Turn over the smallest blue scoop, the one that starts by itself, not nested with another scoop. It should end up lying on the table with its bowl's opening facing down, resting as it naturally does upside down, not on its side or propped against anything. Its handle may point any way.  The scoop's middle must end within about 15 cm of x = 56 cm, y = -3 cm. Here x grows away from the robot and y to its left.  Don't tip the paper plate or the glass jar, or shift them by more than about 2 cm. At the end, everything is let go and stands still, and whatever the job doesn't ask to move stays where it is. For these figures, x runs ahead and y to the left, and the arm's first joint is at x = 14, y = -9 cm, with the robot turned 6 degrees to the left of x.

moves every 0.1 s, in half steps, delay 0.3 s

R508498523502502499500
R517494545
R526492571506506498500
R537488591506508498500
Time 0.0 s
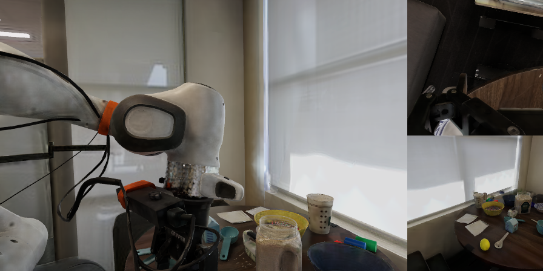C503 R483573337485598485438503578088e374490341

R543486595508510497500
R547486596508510497500
R549486595508510497500
R549486593506510498500
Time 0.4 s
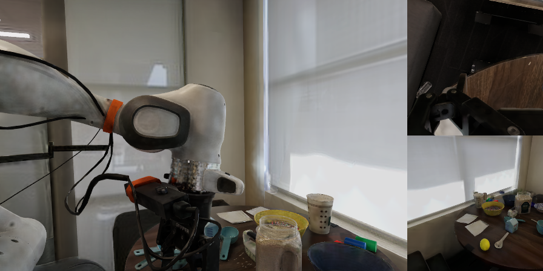C503 R485572348486598488439501579088e377489341

R549488595506510498500
R550490597508510497500
R550490597508510497500
R550492597508512497500
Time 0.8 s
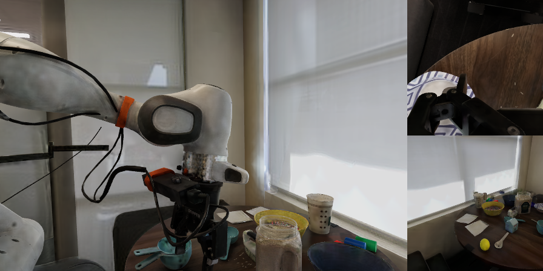C503 R490571360487599491441499581088e382487343

R550492597508512497500
R550494597506512498500
R552494596506510498500
R552496598508510497500
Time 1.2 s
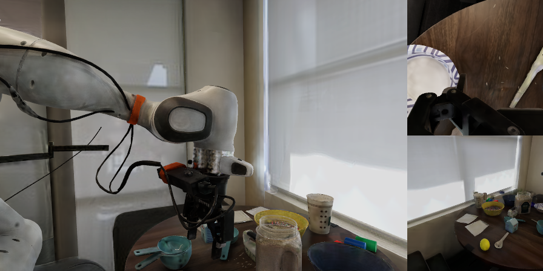C503 R496571375488599496444497583088e389486346

R552498598508510497500
R550500599508510497500
R550500599508510497500
R550502599508510497500
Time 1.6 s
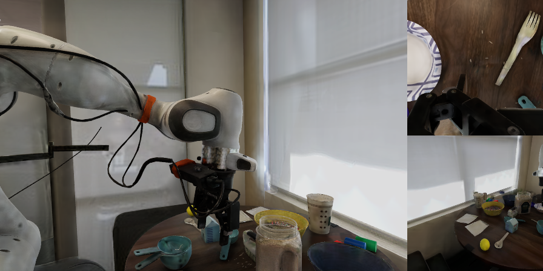C503 R501571388489599499447495585088e396485350

R550502599508510497500
R553504600508512497500
R552506598506510498500
R553508600506510498500
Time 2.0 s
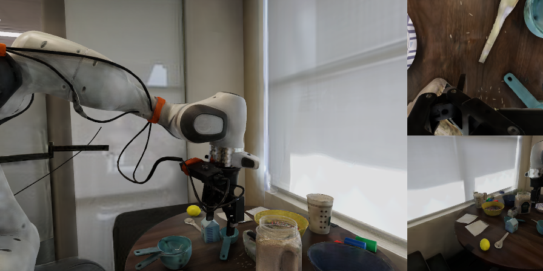C503 R507572401491600503449493586088e403484354

R553510600508510497500
R549510595508510499500
R540508573506508500500
R536506562506508500500
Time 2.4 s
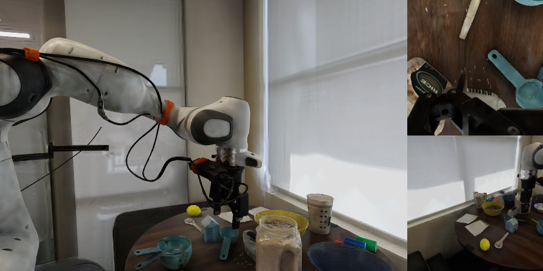C503 R512573414493600506452492587088e410485359

R534504556506508498500
R531502553506508498500
R527502550504506499500
R524502545504506499500
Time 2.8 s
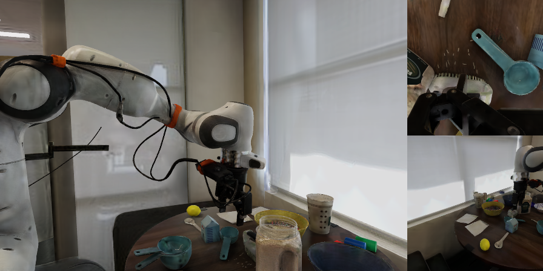C503 R516575422493599508454490588088e416486363

R522500539504506499500
R520500535504506499500
R517498532504506499500
R517498532504506501500
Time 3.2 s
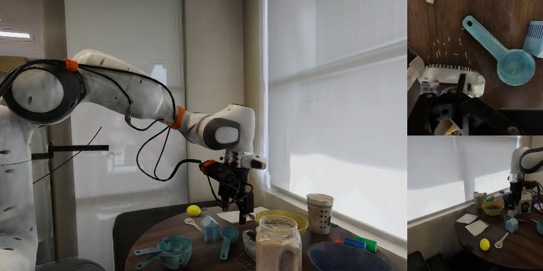C503 R519577428494599509455489589088e419487365

R515498533504506501500
R513498527504504501500
R511498521
R510496518
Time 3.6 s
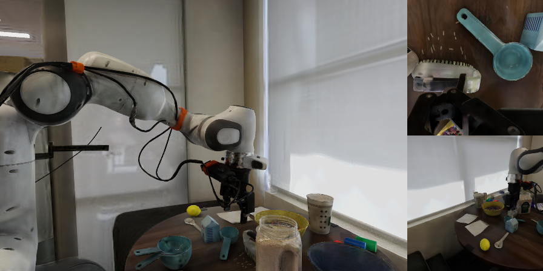C503 R520577430494599509456489589088e421488367

R510494516
R508494516
R506496513
R505498509
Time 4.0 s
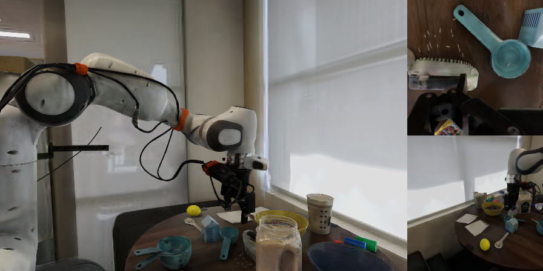C503 R521577431494599510456488589088e422488367

R504500505
hold
hold
hold
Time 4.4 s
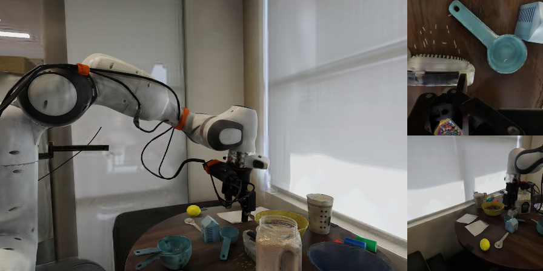C503 R522577433494599511457487589088e422488368

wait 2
R486504509503508495491
R475510519503514490491
R467526522504516488494
R458540514502514489500
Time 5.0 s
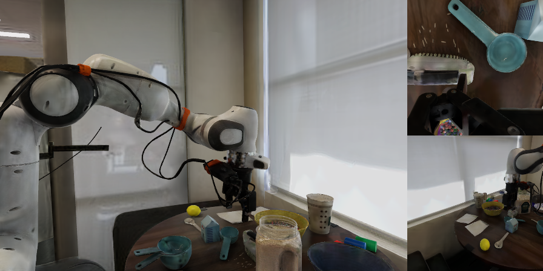C503 R522577433495599511458487590085e422488368

R464552500501510491500
R472554486500506494500
R481542481
R485536480
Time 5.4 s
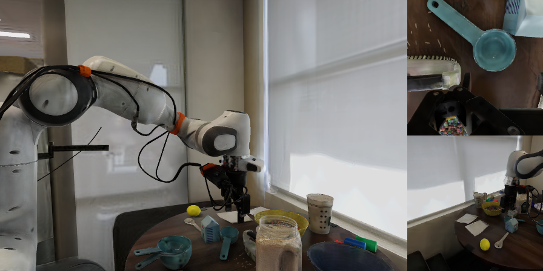C503 R521581439500599514464487592079e421488368

R488530483
R489530485
R489528487
R492524488
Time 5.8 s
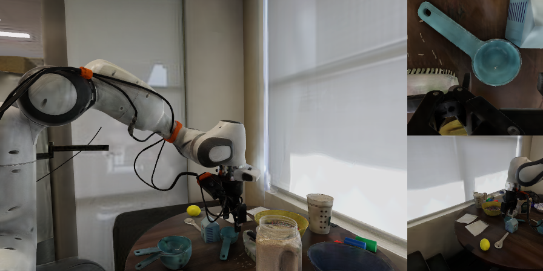C503 R519588438502599515466487593079e421488368

R492524488
R492524490
R492524490
R492524490
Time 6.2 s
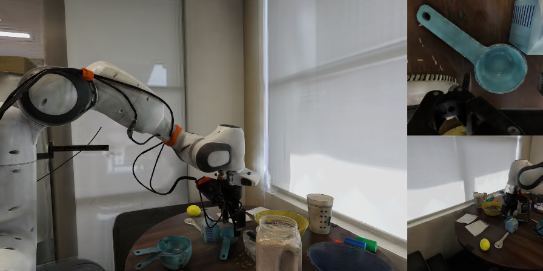C503 R519591438502599514466487593079e421488368

R493520492
R493514492
R493510492
R493506492
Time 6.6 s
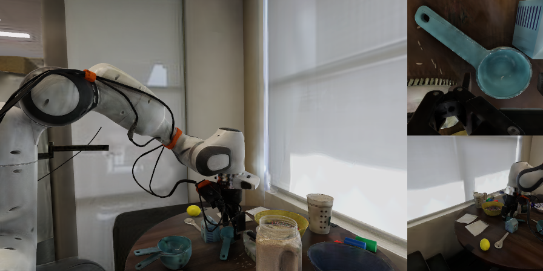C503 R518593438502599514466487593079e421488369

R493506492
R493504492
R494502494
R496498493
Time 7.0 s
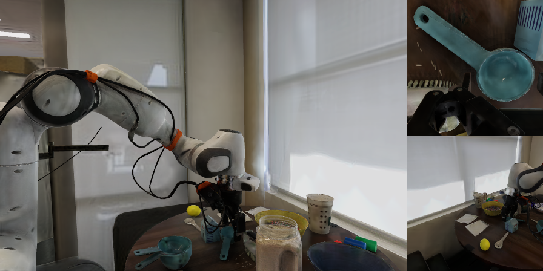C503 R518594437502599514466487593079e422488369

R496496495
R496494495
R499494496
R499496496
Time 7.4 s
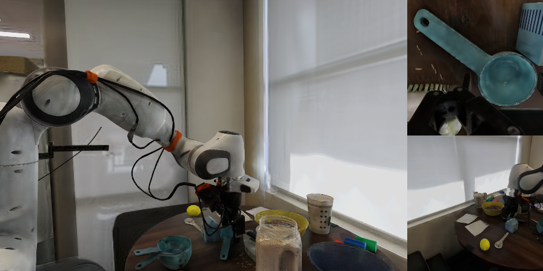C503 R518595437502599514466487593079e421488369

hold
hold
hold
hold
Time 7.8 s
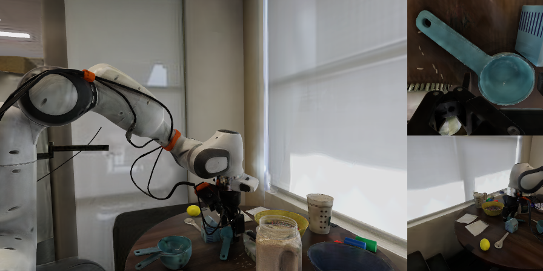C503 R517594437502599514465487593079e421488368

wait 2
R503502501498500501474
R503502501498500501474
R503500501500500500478
R503500501501500502488
R503502501501500502493
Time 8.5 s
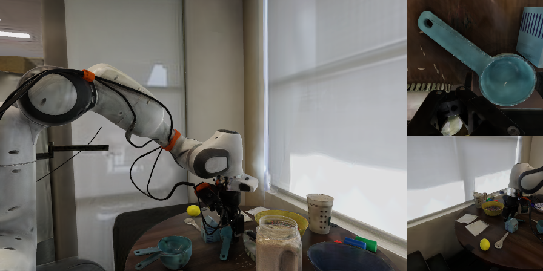C503 R517594436503599514465488593065e420488368

R504502501501500502493
R508498506501508502493
R510494511501516502490
R515492518501528502490
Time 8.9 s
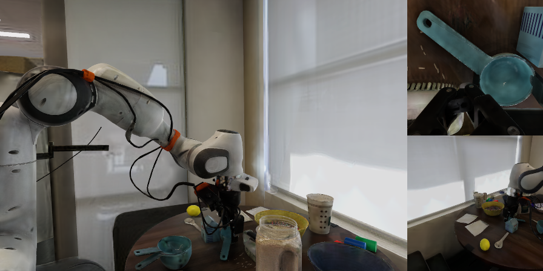C503 R518594436503599514465488593060e421488368

R519490525500538500490
R520494527498544501490
R522496526498548501490
R522500526500548500490
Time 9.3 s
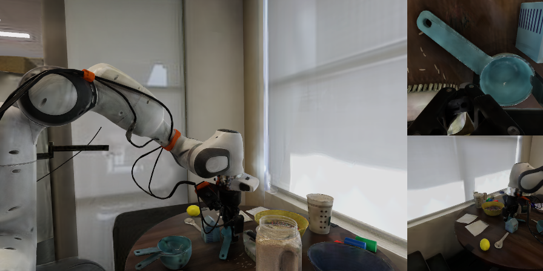C503 R518594437503599514472488595060e421488368

R521504525500548500490
R519504519499536498490
R517508520499532498490
R515510520499530498490
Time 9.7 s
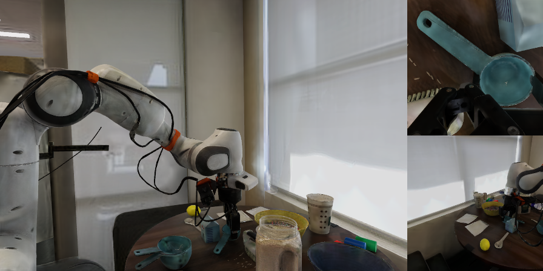C503 R520593440506599512496488599060e422488370

R514508516499524498490
R513504513499516498490
R514502510501510497519
R513502508501506497519
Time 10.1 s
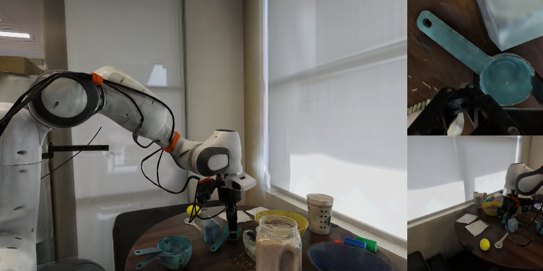C503 R520594442507599511509489599060e423489371

R511502507501506497517
R509502508501504497508
R508502506
R506500504
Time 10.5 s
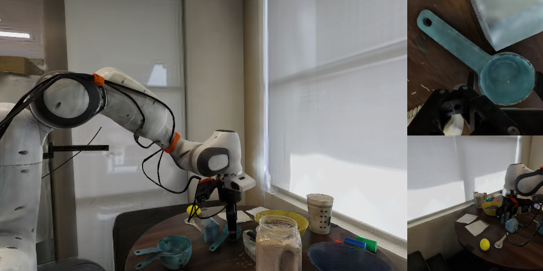C503 R521594442508599511512488599079e423489371

R503500503
hold
hold
hold
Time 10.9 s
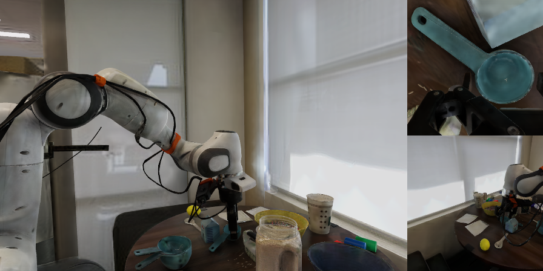C503 R522595443509599511513488598079e424489372

hold
R497498499487496511500
R497496497474494522500
R497498499472450518500
R501498504480410511500
R501502504490376508500
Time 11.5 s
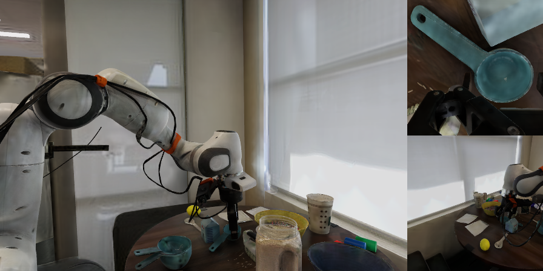C503 R522595442506600507512492599079e425490373

R497502497492360507500
R491498492494380506500
R488494489496404506500
R487494492498440507500
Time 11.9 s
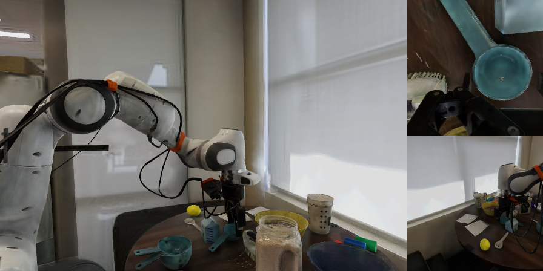C503 R523595444503600501463500593079e428492376

R489494491498464507500
R488494489498480507500
R489494491498488507500
R489494491498492507500
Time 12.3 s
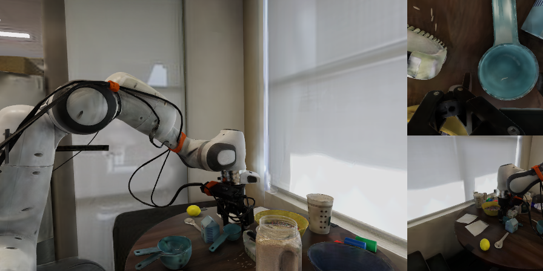C503 R523595444502600500433501575079e429492376

R489492493498494507500
R492494494499496504500
R494494496
R495498497
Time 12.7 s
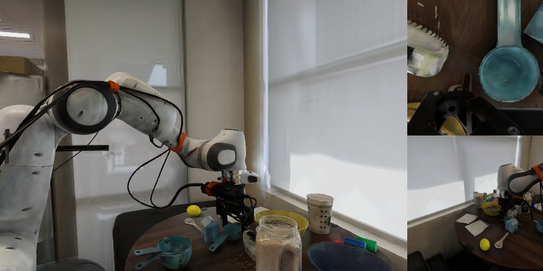C503 R522595443501600499429501571079e429492376

R496498499
R496498501
R496498501
R496498501
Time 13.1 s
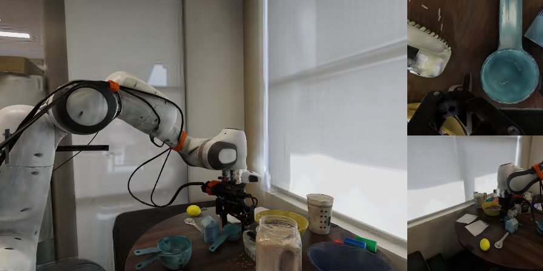C503 R522595442500600499428501570079e429492375

R496498501
R496498501
hold
hold
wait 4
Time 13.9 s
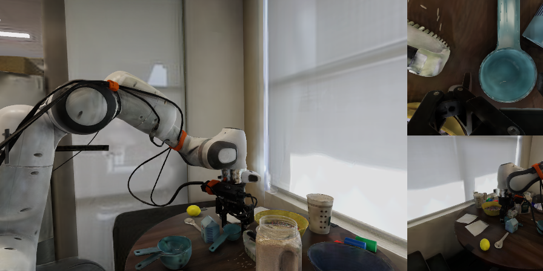C503 R521594443500600499429500570079e429492375

hold
hold
R494500496500496500500
R489500491500492500500
R491498492500492500500
R494498494
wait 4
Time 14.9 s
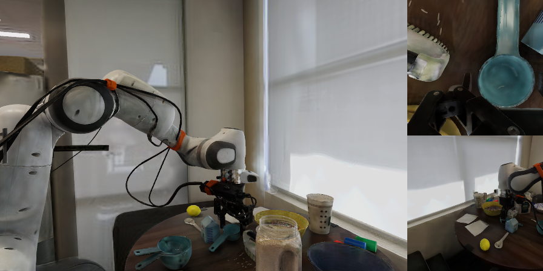C503 R520594442499600499427500568079e428491375

hold
hold
R503500501502500499460
R503500501502500499460
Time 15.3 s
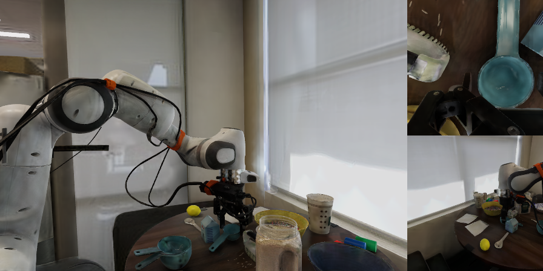C503 R520594442499600499426500568079e428491374

R503500501501500497460
R504500499501500497460
R504500499501500497460
R504500501501500497460
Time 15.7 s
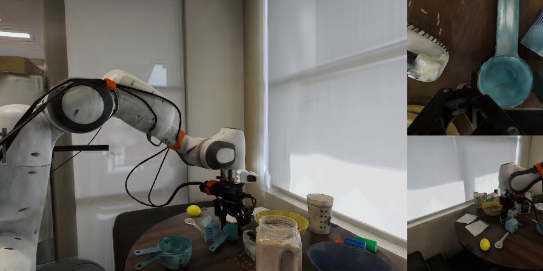C503 R520594442499600499426500567061e428491374

R504476501501502497460
R503452501
R500410494506514494490
R498376488509522490490
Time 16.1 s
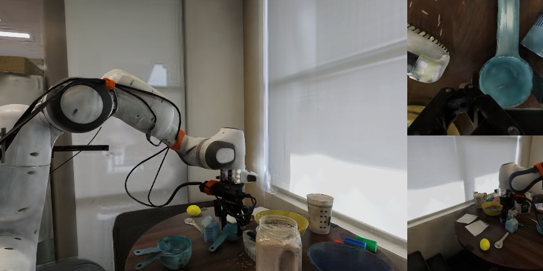C503 R520594441499600500426500567061e427491373

R490366478513534487490
R484370472514542485490
R478394467515546482490
R476418466514548480490
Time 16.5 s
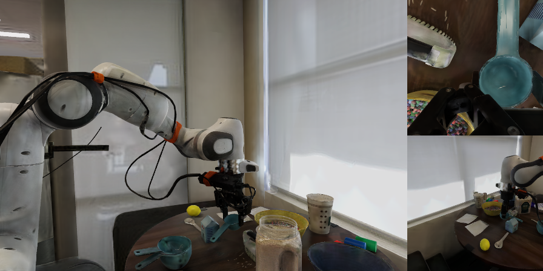C503 R521580441506600505431501572061e421488370

R480438467515548476490
R485450467514548472490
R486460465511548471490
R487464467511546469490
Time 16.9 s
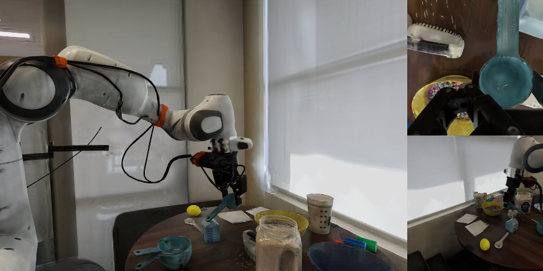C503 R519564438517598512448499585061e410485362

R485468469508546468490
R486472471507546466490
R487476473507544464490
R487480473506544462490
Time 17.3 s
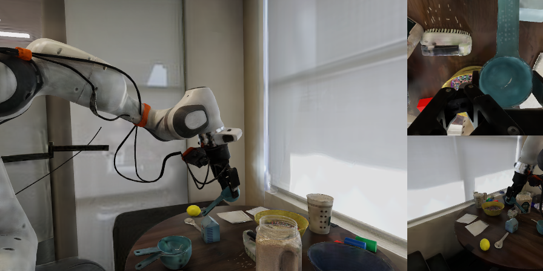C503 R518558434534593512468499595061e399484357

R487484473504544461490
R487486473502544461490
R487490475501542460490
R490490476499542460490
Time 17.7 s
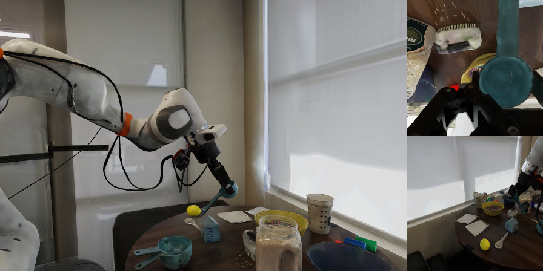C503 R516555430551586506488500599061e389485354

R490494476499540458490
R490494478496540457490
R489498479496538457490
R489500479493540456490
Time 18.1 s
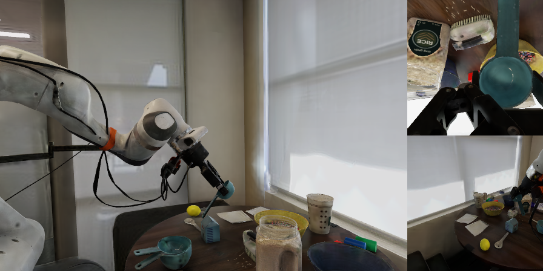C503 R513554427566575494508501600061e381487357

R488502477490540457490
R486500477487540456490
R487502479487538456490
R486504484485538455490
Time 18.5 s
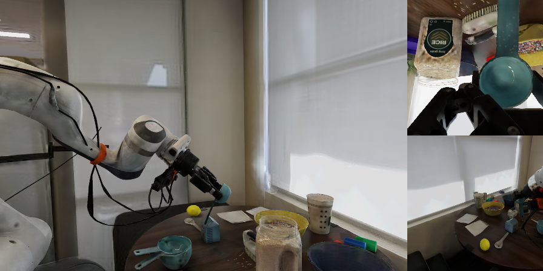C503 R510557425577560479526501597061e374489363

R487510486483536455490
R487516494483534457490
R495510504489524468490
R504508513494516477490
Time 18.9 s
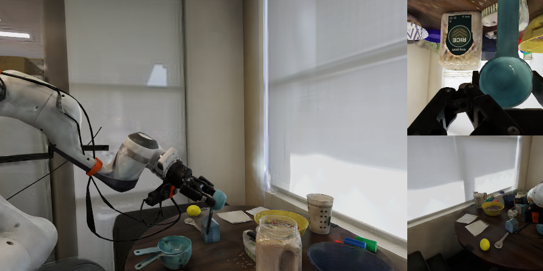C503 R506561420581542459544503590061e372491371

R511502520498510482490
R511502521501508485490
R511502521502506487490
R510500522502506489490
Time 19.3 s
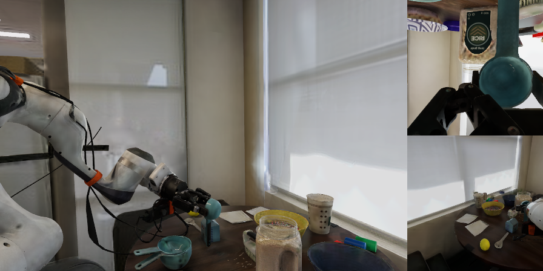C503 R504566418581528448553504584061e375491378

R510498524502504489490
R508498525502504489490
R508496525502504489490
R508492525503502490490
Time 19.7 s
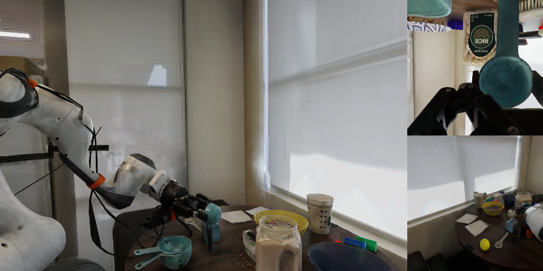C503 R503569417580524445556503583061e379491381

R511484526504502492490
R511482526506500494490
R511482526507500496490
R510482524507500496490
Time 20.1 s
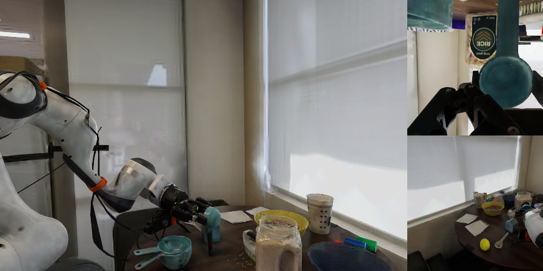C503 R503571417579521443558503582061e381491383

R510482524507500496490
R509484520505500496490
R507490515
R504496507
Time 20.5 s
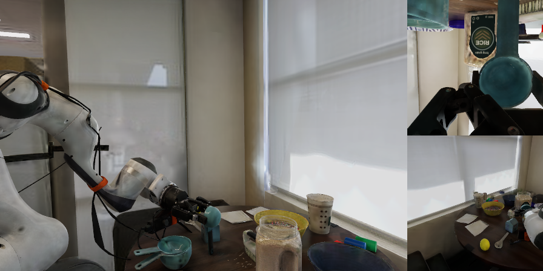C503 R504570418580521443558502582061e383491382

hold
hold
hold
R497498499
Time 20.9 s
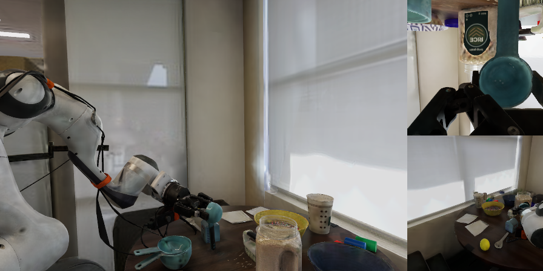C503 R505569420580521443558500581061e386490382

R497498497
R499498496
R499498496
R499498496
R499498496
R499498496
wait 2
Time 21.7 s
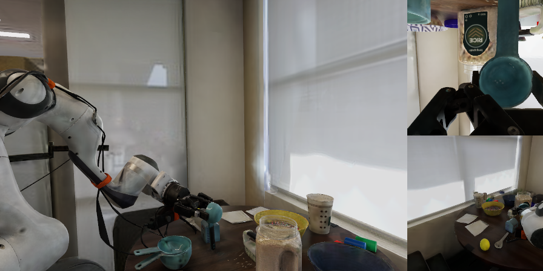C503 R505569420580521443558500581061e386490382

hold
hold
hold
R499504503
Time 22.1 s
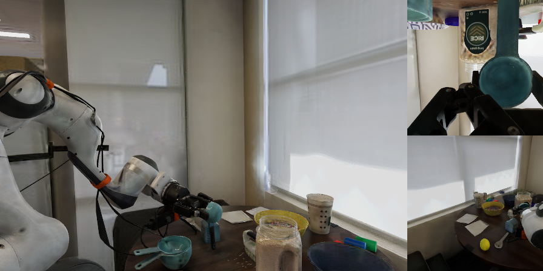C503 R505568420580520443558500581061e385490382

R499512503
R499520504
R497530505
R499536504
R499540504
R497542505
R491546510506500504490
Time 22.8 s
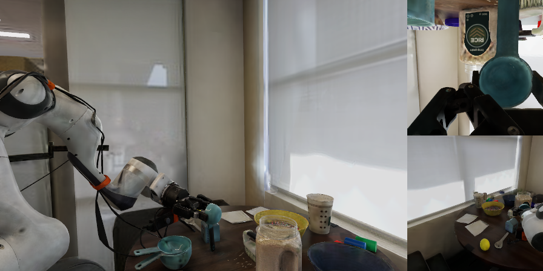C503 R504571420580519443558501582061e385490383

R483554512508500506490
R473556520511500509490
R461558528513500513490
R445558538520500521490
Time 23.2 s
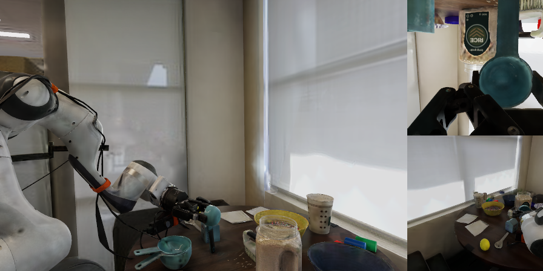C503 R504571421580515443558502582061e385492386

R433558546524500526490
R425558553529500535490
R421554554531500542490
R425558553534500550490
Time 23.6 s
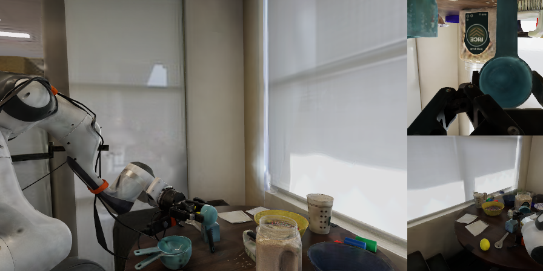C503 R500572424581515443558501582061e383492387

R428564550533502554490
R436578547532500557490
R440590546532500557490
R445598542534500556490
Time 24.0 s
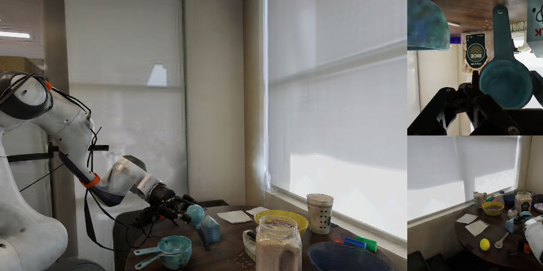C503 R489576431578534447557497582061e384490380

R450604538534500556490
R462598530533498554490
R469592521533498554490
R477578514529498549490
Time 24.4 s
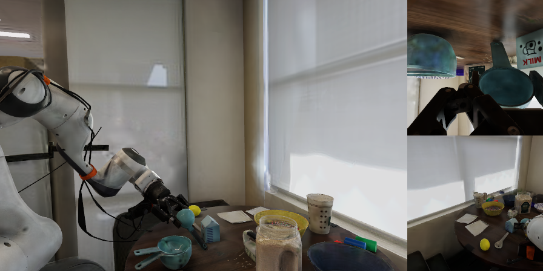C503 R482583436569554452558498581062e386488376

R482566508526498544490
R487548504517498532490
R488536502511498521490
R488528502507500515527
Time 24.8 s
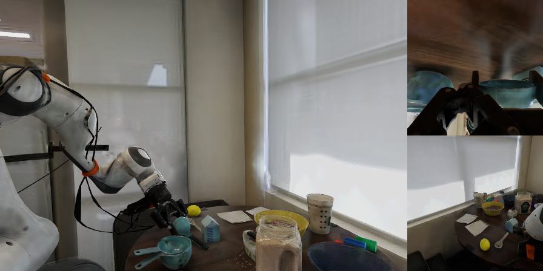C503 R479593439554576463558499581062e388487373

R486524503504500511527
R486522503504500511527
R489518504503498509519
R493512504503498508509
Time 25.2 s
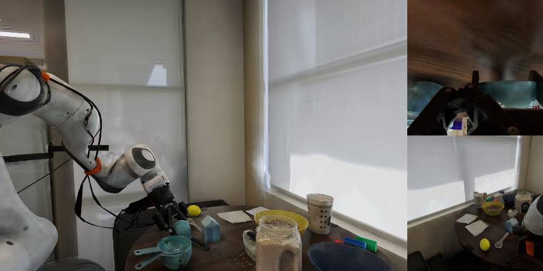C503 R479595439550580466558499581069e389487372

R497506503
hold
hold
hold
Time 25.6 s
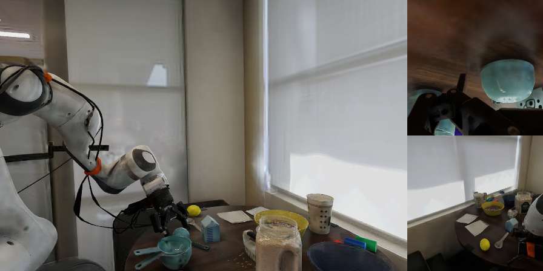C503 R477598439547582467558500582088e390487372

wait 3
R499472503
R495446504
R490402508
R485366507
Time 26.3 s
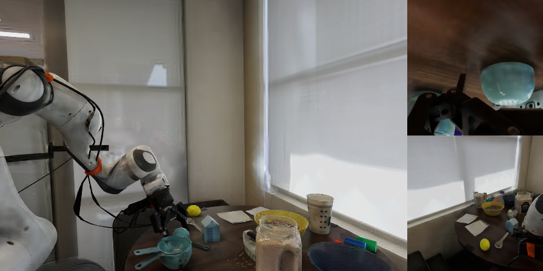C503 R477598440546583467557501582088e389487372

R480356505496502495500
R477362501496502495500
R481406494494502496500
R487446487495504497500
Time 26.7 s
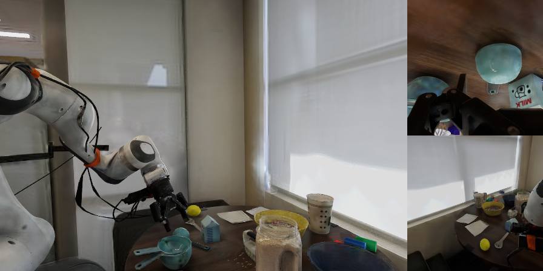C503 R476584443545584470557499582088e384487370

R493478485494504500500
R497492484494504500500
R497494484494504502500
R497494486494504502500
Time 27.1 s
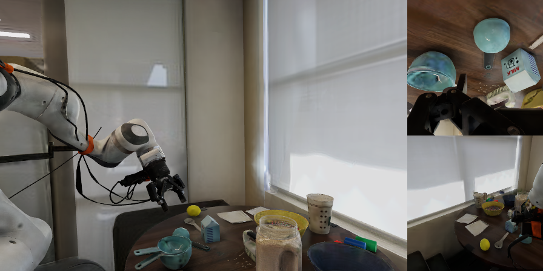C503 R474573444548583470556497583088e377488367

R499494490
R499494496
R500496500
hold
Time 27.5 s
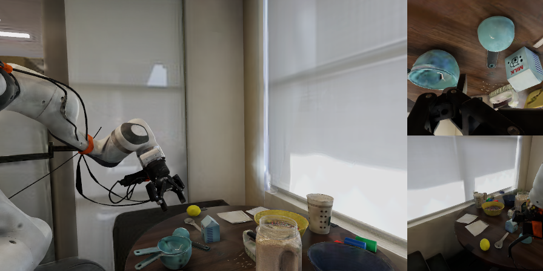C503 R474573442547582468557500582088e377488367

hold
hold
hold
hold
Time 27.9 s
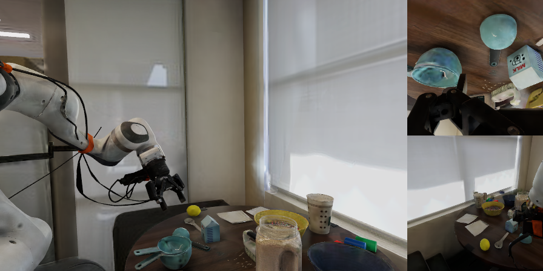C503 R474573442546583467558500582088e377488367

hold
hold
hold
hold
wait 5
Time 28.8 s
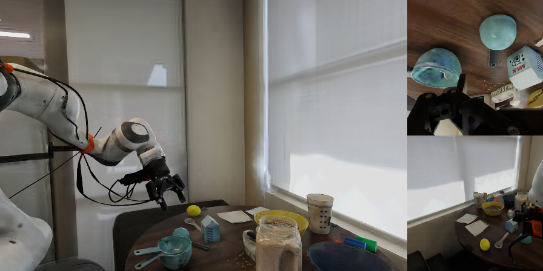C503 R474573442546582467558500582088e377488367

done
